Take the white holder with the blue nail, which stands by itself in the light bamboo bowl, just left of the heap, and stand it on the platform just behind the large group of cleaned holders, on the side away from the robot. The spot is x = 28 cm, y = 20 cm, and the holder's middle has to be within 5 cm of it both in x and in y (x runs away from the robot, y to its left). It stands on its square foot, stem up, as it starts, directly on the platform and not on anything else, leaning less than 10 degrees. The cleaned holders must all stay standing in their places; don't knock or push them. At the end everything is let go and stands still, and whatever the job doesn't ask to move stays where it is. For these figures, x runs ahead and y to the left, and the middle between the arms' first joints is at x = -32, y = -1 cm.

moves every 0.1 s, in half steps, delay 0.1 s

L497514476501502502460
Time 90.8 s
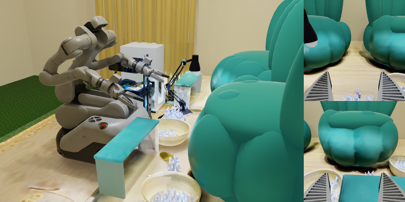C520 R482637616586538467465497406119e337614687 L528633732588534466464500407119e377614796

L498530452502506506460
L497540442504508507460
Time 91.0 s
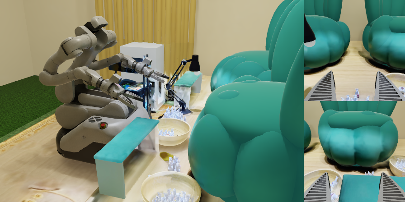C520 R482637616586538467465497406119e337614687 L527634728587535465463499407088e379615796

L498538440505506506487
L498540438505506506494
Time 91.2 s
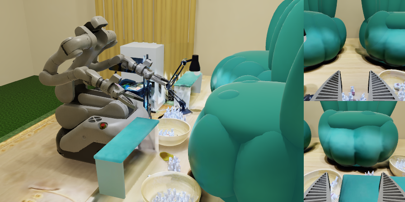C520 R482637616586538467465497406119e337614687 L527638722585537464461499408064e383619796

L501524462
L501524465503504503500
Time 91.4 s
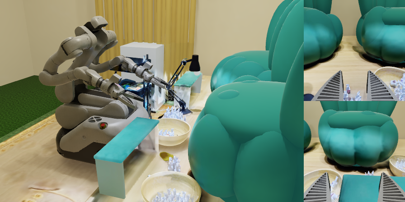C520 R482637616586538467465497406119e337614687 L526642717584540462459500409060e387622795

L498534449502506506500
L497542439504506507500
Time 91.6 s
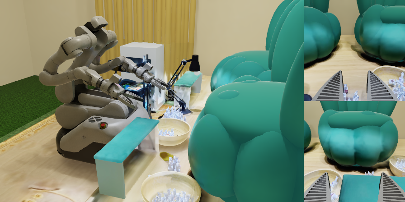C520 R482637616586538467465497406119e337614687 L526644712583541461458499409060e389624793

L502524463
L502524463503504503500
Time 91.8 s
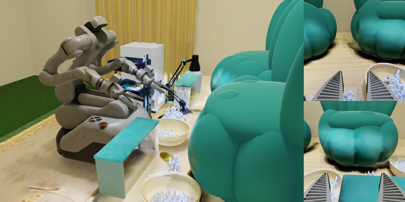C520 R482637616586538467465497406119e337614687 L525647707581543460456499410060e393626791

L498534449504506505500
L497542439505506506500
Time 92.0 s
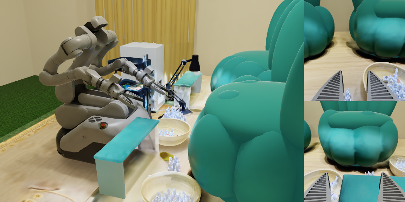C520 R482637616586538467465497406119e337614687 L525650702580544459455499411060e396628790

L502526463504504505500
L502524463504504505500
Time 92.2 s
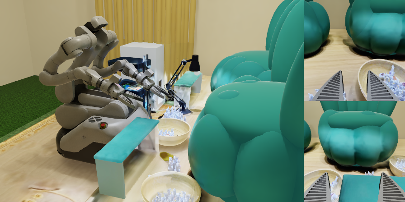C520 R482637616586538467465497406119e337614687 L525654697578547458453500412060e399630787

L499532448504506505500
L498540438504506505500
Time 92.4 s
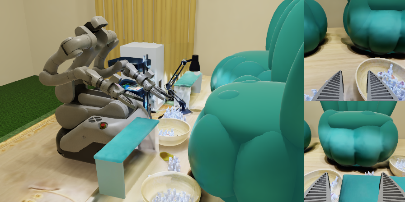C520 R482637616586538467465497406119e337614687 L524656693576548457451500413060e402632785

L502524463
L501524462504504505500
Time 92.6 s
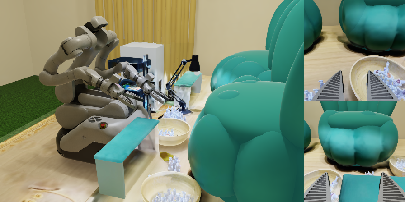C520 R482637616586538467465497406119e337614687 L524660687575550456449500414060e405634782

L498534449505506506500
L498540438505506506500
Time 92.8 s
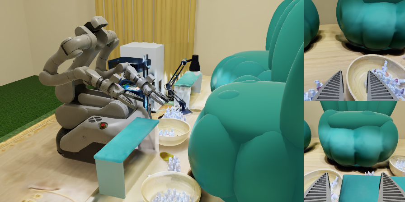C520 R482637616586538467465497406119e337614687 L524662683573552455448500415060e407635779

L502524463
L507528465504506505500
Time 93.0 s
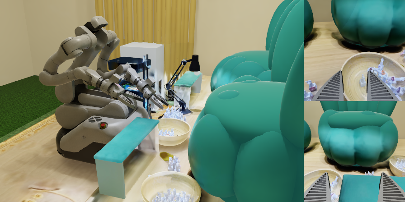C520 R482637616586538467465497406119e337614687 L523666677571554455446500416060e410636776

L506542455505508506500
L505550442505512509500
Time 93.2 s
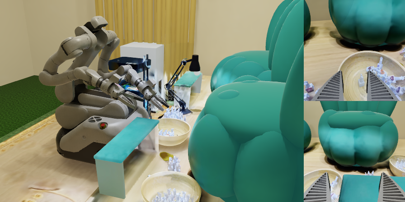C520 R482637616586538467465497406119e337614687 L524669674570555454445501417060e413637774

L503530460502508506500
L511532477505510506500
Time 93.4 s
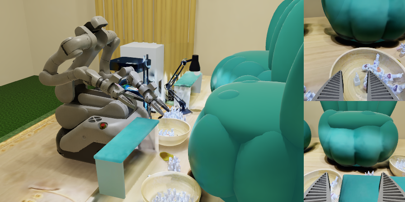C520 R482637616586538467465497406119e337614687 L524673669566558453442500419060e417638771

L513544478508512509500
L520546483508512509500
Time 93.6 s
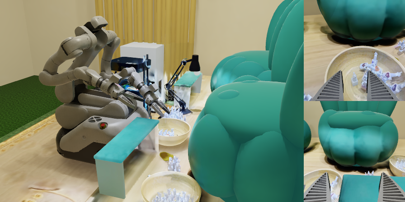C520 R482637616586538467465497406119e337614687 L525677666563560451439500421060e421638770

L515536484505510506500
L513526491504508505500
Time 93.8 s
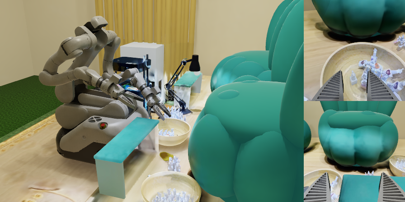C520 R482637616586538467465497406119e337614687 L526681664559563450436500423060e426638769

L510524494504506505500
L510520496505506503500
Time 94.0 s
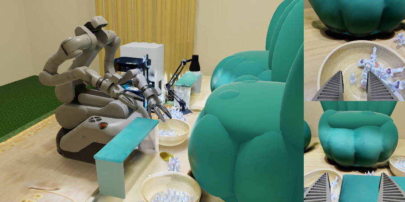C520 R482637616586538467465497406119e337614687 L527684663557565449434500425060e429638769

L506518498503506503500
L507516499503504503500
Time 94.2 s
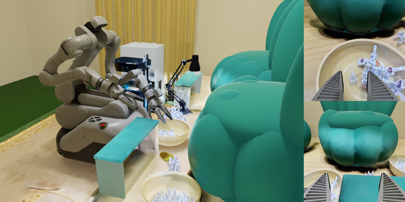C520 R482637616586538467465497406119e337614687 L528685663555566449432500426060e432638769

L508514501
L506512498501504502500
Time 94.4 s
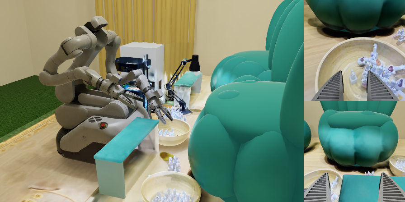C520 R482637616586538467465497406119e337614687 L529687663554567449431500427060e433638769

L504512499503504503500
L507510499
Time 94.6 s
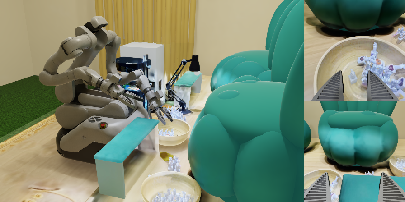C520 R482637616586538467465497406119e337614687 L529688663553567449430500428060e435638769

L504508499
L502504499
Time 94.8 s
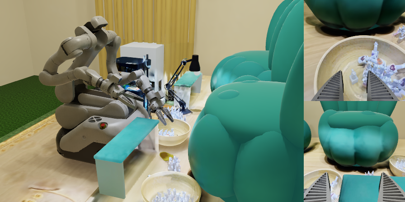C520 R482637616586538467465497406119e337614687 L529689663553568449430501428060e436638769

hold
hold
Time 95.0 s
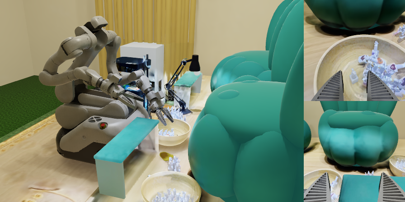C520 R482637616586538467465497406119e337614687 L529689663553568449430500428060e436638769

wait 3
L509520492503504503469
L518540484507506508469
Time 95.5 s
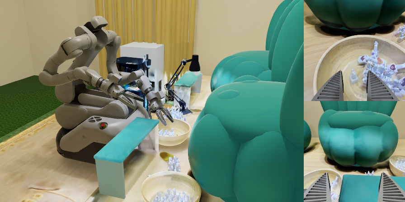C520 R482637616586538467465497406119e337614687 L529690662552569449430500429052e437637769

L519528491505504503485
L517524493505502503505
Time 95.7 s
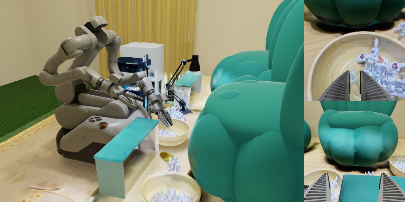C520 R482637616586538467465497406119e337614687 L531694661549571449428500430026e441637767

L513530491507502505500
L514530488505504506500
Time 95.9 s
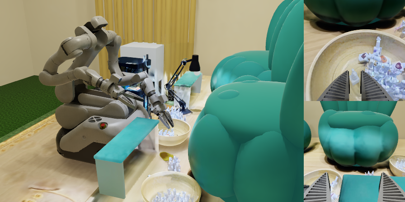C520 R482637616586538467465497406119e337614687 L533696660548572450428500431028e443636766

L506522489504504505500
L508518493
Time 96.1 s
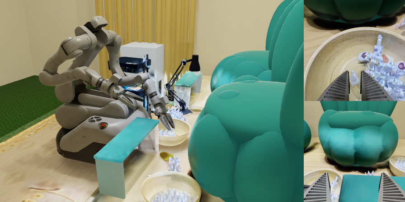C520 R482637616586538467465497406119e337614687 L534699659546574451427500431028e446636765

L508516493504502502500
L506514492
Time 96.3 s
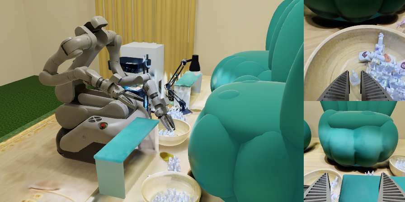C520 R482637616586538467465497406119e337614687 L535701659545575452427500432028e448635764

L505510493
L503510495501502502500
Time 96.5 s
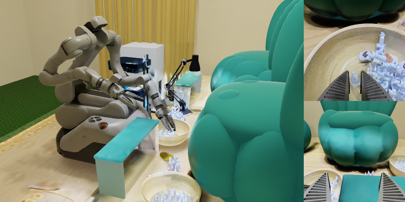C520 R482637616586538467465497406119e337614687 L536702658545575452427500432028e449635763

L503510495
L503510495503502503500
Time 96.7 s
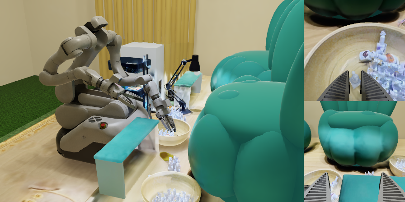C520 R482637616586538467465497406119e337614687 L536703658544576452426500432028e450635762

L502508496
hold
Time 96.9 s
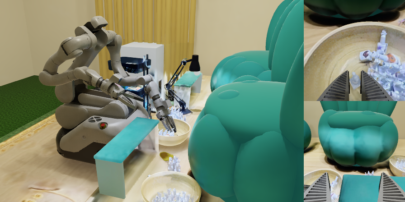C520 R482637616586538467465497406119e337614687 L537704657544576452426500433028e451634762

L496504501
L494502500
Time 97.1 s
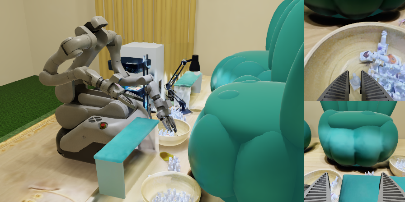C520 R482637616586538467465497406119e337614687 L537704657543576452426500433028e452634762

L494502500
hold
hold
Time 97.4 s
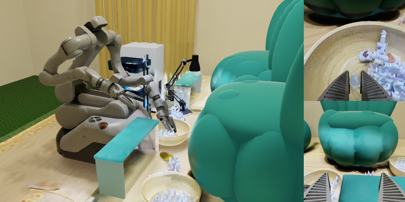C520 R482637616586538467465497406119e337614687 L537704657543577452426500433028e452634762

hold
L500500500500500500495
L500500500500500500495
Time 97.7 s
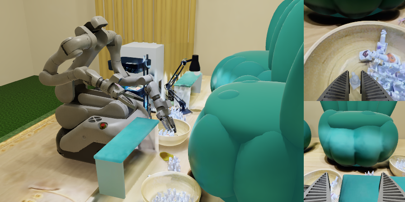C520 R482637616586538467465497406119e337614687 L536705657543577453426500433027e452634762

L500500500500500500492
L500500500500500500492
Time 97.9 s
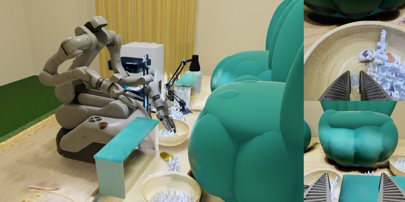C520 R482637616586538467465497406119e337614687 L536705657543577453426500433022e452634761

L500500500500500500492
L500500500500500500493
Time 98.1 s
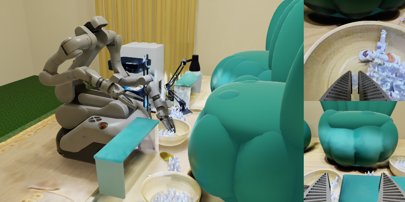C520 R482637616586538467465497406119e337614687 L536705657543577453426500433015e452634761

L500500500500500500494
L500500500500500500495
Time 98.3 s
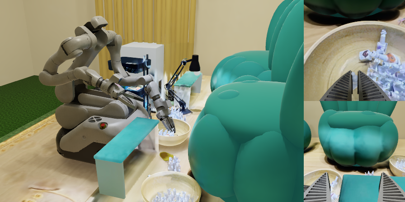C520 R482637616586538467465497406119e337614687 L536705657543577453426500433013e452634761

L500500500500500500495
L501500502500500500506
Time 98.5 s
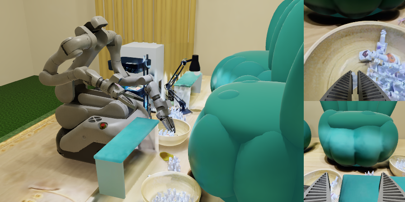C520 R482637616586538467465497406119e337614687 L536704657543577452426500433013e452634761

hold
hold
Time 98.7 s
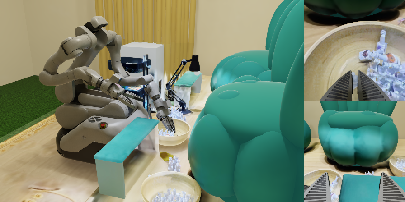C520 R482637616586538467465497406119e337614687 L536704657543577452426500433012e452634761

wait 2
L503470503496494495500
L504442505492488491500
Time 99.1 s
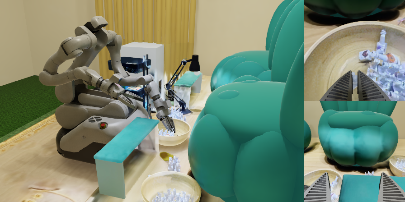C520 R482637616586538467465497406119e337614687 L536703657544576452426500433013e451634762

L502412509488484486500
L501394513485480486500
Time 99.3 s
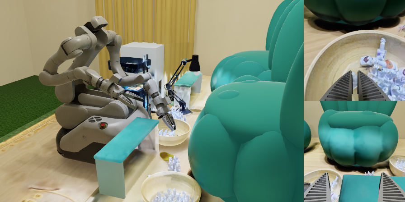C520 R482637616586538467465497406119e337614687 L537696657549573452429501429013e447635762

L507388520484478485500
L511390525486478483500
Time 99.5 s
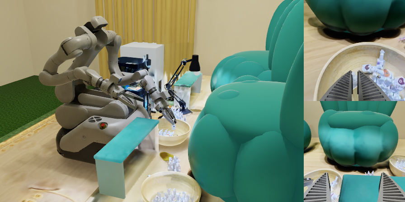C520 R482637616586538467465497406119e337614687 L538685659556567452434501425013e441637761

L526424539491480489500
L535456546495484494500
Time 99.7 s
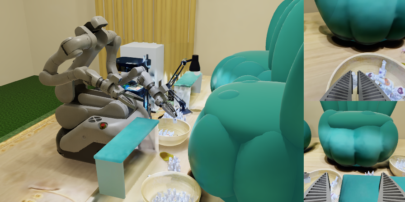C520 R482637616586538467465497406119e337614687 L540675662563562453440501420013e436638760

L546474556496486495500
L529484536497492497500
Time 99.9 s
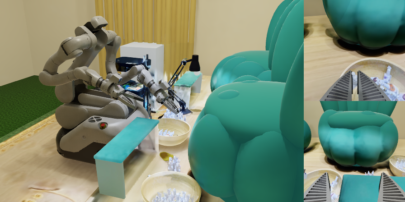C520 R482637616586538467465497406119e337614687 L544671667566560456444500417013e435638760

L530494535499494498500
L541504544500492500500
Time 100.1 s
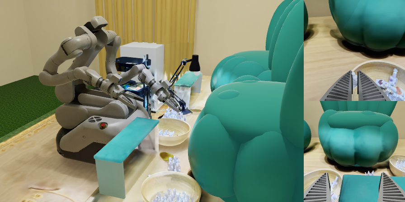C520 R482637616586538467465497406119e337614687 L547670670568560457447500415013e435638761

L553506555501492502500
L535504533
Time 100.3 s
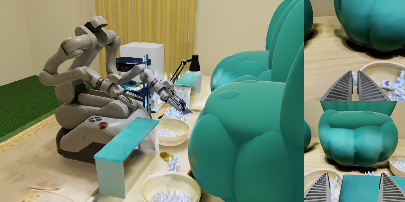C520 R482637616586538467465497406119e337614687 L551670676569560459449500414013e436638762

L534504536501494502500
L542510545501492502500
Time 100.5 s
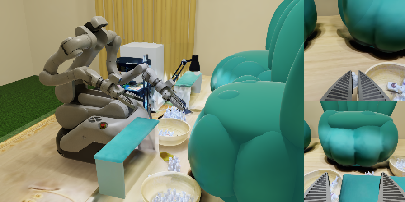C520 R482637616586538467465497406119e337614687 L555670679569560461451500413013e438637763

L550512554501492502500
L535506533
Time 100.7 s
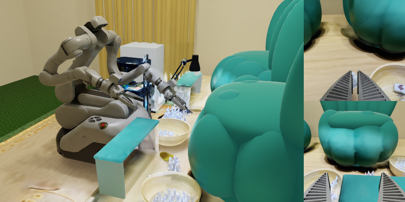C520 R482637616586538467465497406119e337614687 L559672684570561463453500412013e439637764

L535512533501496502500
L541522541503494503500
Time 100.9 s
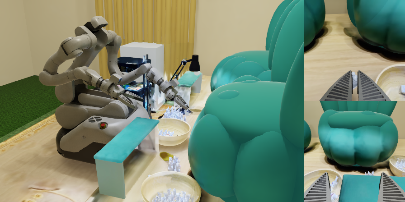C520 R482637616586538467465497406119e337614687 L563673688570562464455500411013e441637765

L549526550503492503500
L533514529
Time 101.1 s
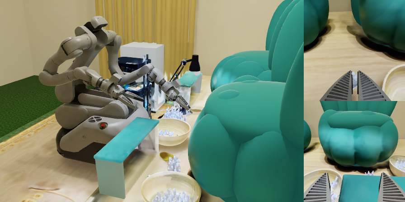C520 R482637616586538467465497406119e337614687 L567676693570563467457500410013e443637766

L524532519502496506500
L520556517504498510500
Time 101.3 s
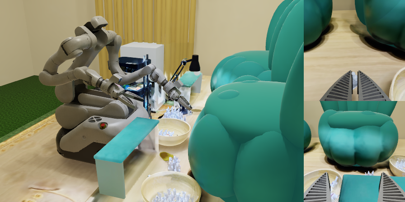C520 R482637616586538467465497406119e337614687 L570678696570564468458500409013e445636766

L521568518505498512500
L516542512502498506500
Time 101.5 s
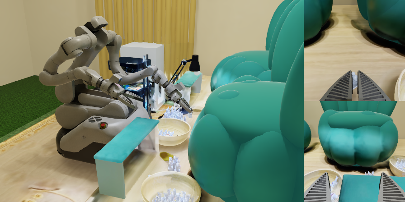C520 R482637616586538467465497406119e337614687 L571684698567568470459500409013e447636766

L508540503502498506500
L504550499504500507500
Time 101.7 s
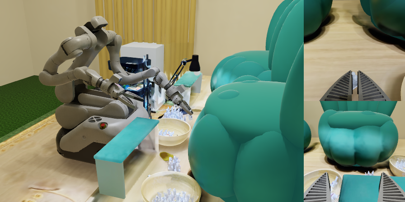C520 R482637616586538467465497406119e337614687 L572689699566570471459500409013e449635766

L504554499504500507500
L506542500502500506500
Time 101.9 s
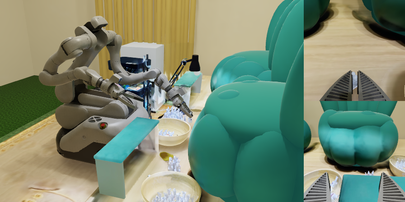C520 R482637616586538467465497406119e337614687 L572694699563572472459500409013e450635765

L504530499501500504500
L504522499501500504500
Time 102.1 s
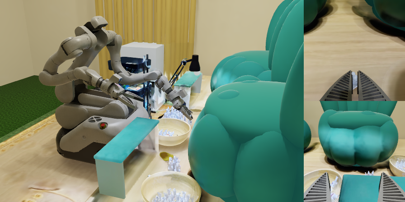C520 R482637616586538467465497406119e337614687 L572698699562574473459500409013e452634765

L504520499
L504518499501500502500
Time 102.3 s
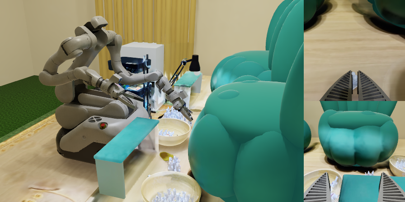C520 R482637616586538467465497406119e337614687 L572701699561575473459500409013e453634765

L503514500501500502500
L504510499
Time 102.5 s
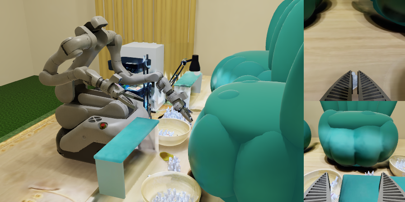C520 R482637616586538467465497406119e337614687 L572703699560575473459500409013e453634765

L504510499501498502500
L503512500
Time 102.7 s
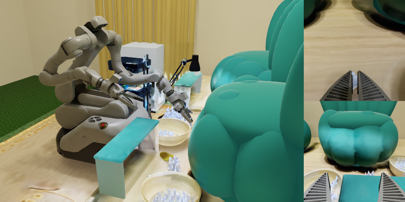C520 R482637616586538467465497406119e337614687 L572704699560576474459500409013e454634764

L503510500
L504508502501500502500
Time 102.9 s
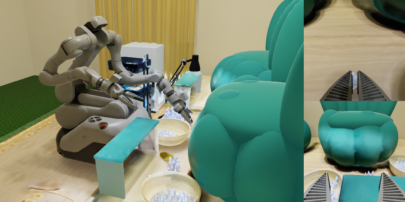C520 R482637616586538467465497406119e337614687 L572705699559576474460500409013e454634764

L504504502
hold
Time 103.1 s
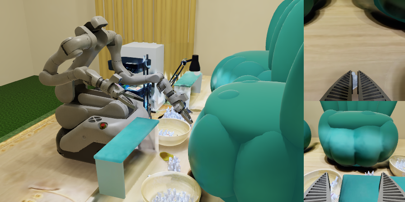C520 R482637616586538467465497406119e337614687 L572705699559577474460500409013e454633764

hold
hold
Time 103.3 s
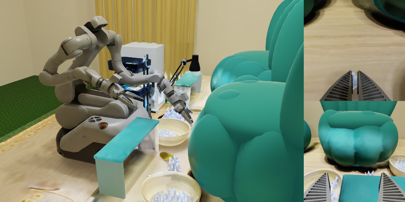C520 R482637616586538467465497406119e337614687 L573705699559577474460500409013e455633763

hold
hold
hold
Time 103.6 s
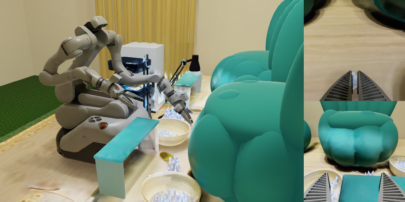C520 R482637616586538467465497406119e337614687 L572706699559577474460500409013e455633763

hold
L500500500500500500525
L500500500500500500525
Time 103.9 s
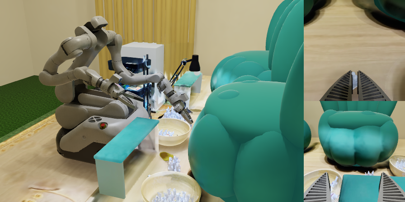C520 R482637616586538467465497406119e337614687 L573706699559577474460500409017e455633763

L500500500500500500517
hold
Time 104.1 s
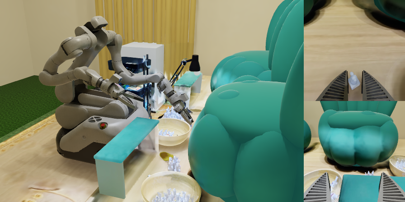C520 R482637616586538467465497406119e337614687 L573706699559577474460500409035e455633763

hold
hold
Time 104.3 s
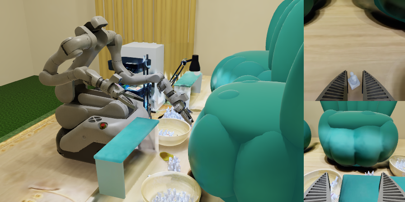C520 R482637616586538467465497406119e337614687 L573706699559577474460501409036e455633764

hold
L496486501497500497500
L493474504
L484452509496500493500
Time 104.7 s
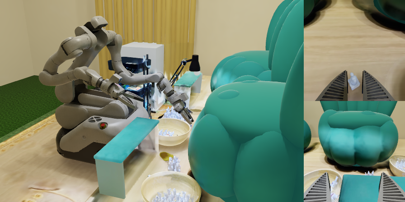C520 R482637616586538467465497406119e337614687 L572704699560576474460500409036e454634764

L480436507495500488500
L475428508494500487500
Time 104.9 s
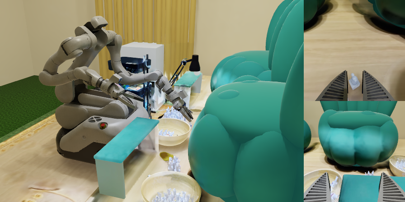C520 R482637616586538467465497406119e337614687 L571698700562574473460500408036e451635765

L471428509494500487500
L475440508496500490500
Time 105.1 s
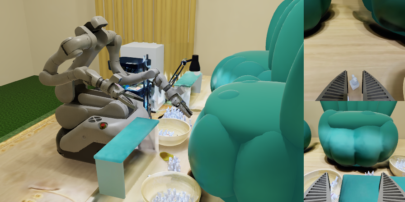C520 R482637616586538467465497406119e337614687 L570690701565570471460500408036e446636767

L480456504496500493500
L489476502
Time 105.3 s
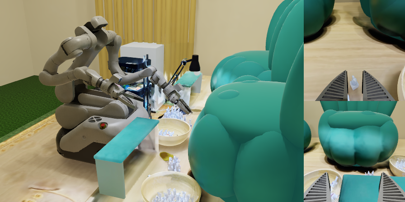C520 R482637616586538467465497406119e337614687 L568685701568567470460500408036e443637769

L493494501
hold
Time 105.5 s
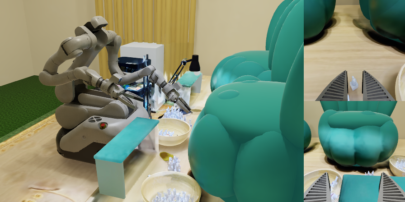C520 R482637616586538467465497406119e337614687 L567683702569566470460500408036e442637769

hold
hold
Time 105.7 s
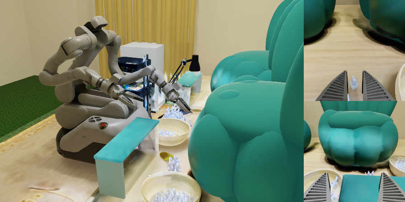C520 R482637616586538467465497406119e337614687 L567683702568566470460500408036e441637769

hold
hold
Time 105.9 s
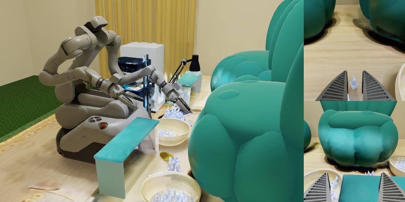C520 R482637616586538467465497406119e337614687 L566683702568566470460500408036e441637769

hold
hold
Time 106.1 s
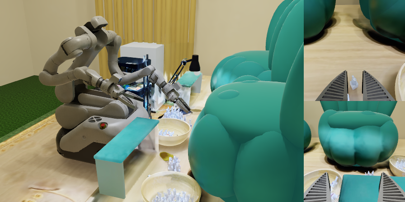C520 R482637616586538467465497406119e337614687 L566683702568566470460500408036e441637769

hold
hold
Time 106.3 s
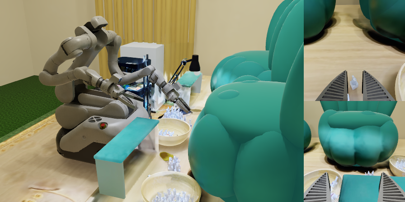C520 R482637616586538467465497406119e337614687 L566683702568566470460500408036e441637769

hold
hold
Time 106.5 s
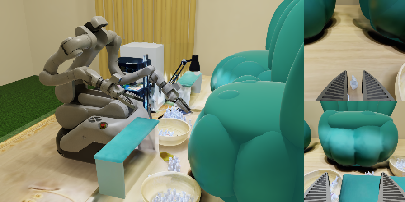C520 R482637616586538467465497406119e337614687 L566683702568566470460500408036e441637769

hold
hold
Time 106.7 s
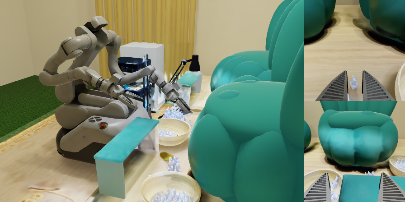C520 R482637616586538467465497406119e337614687 L566683702568566470460500408036e441637769

done
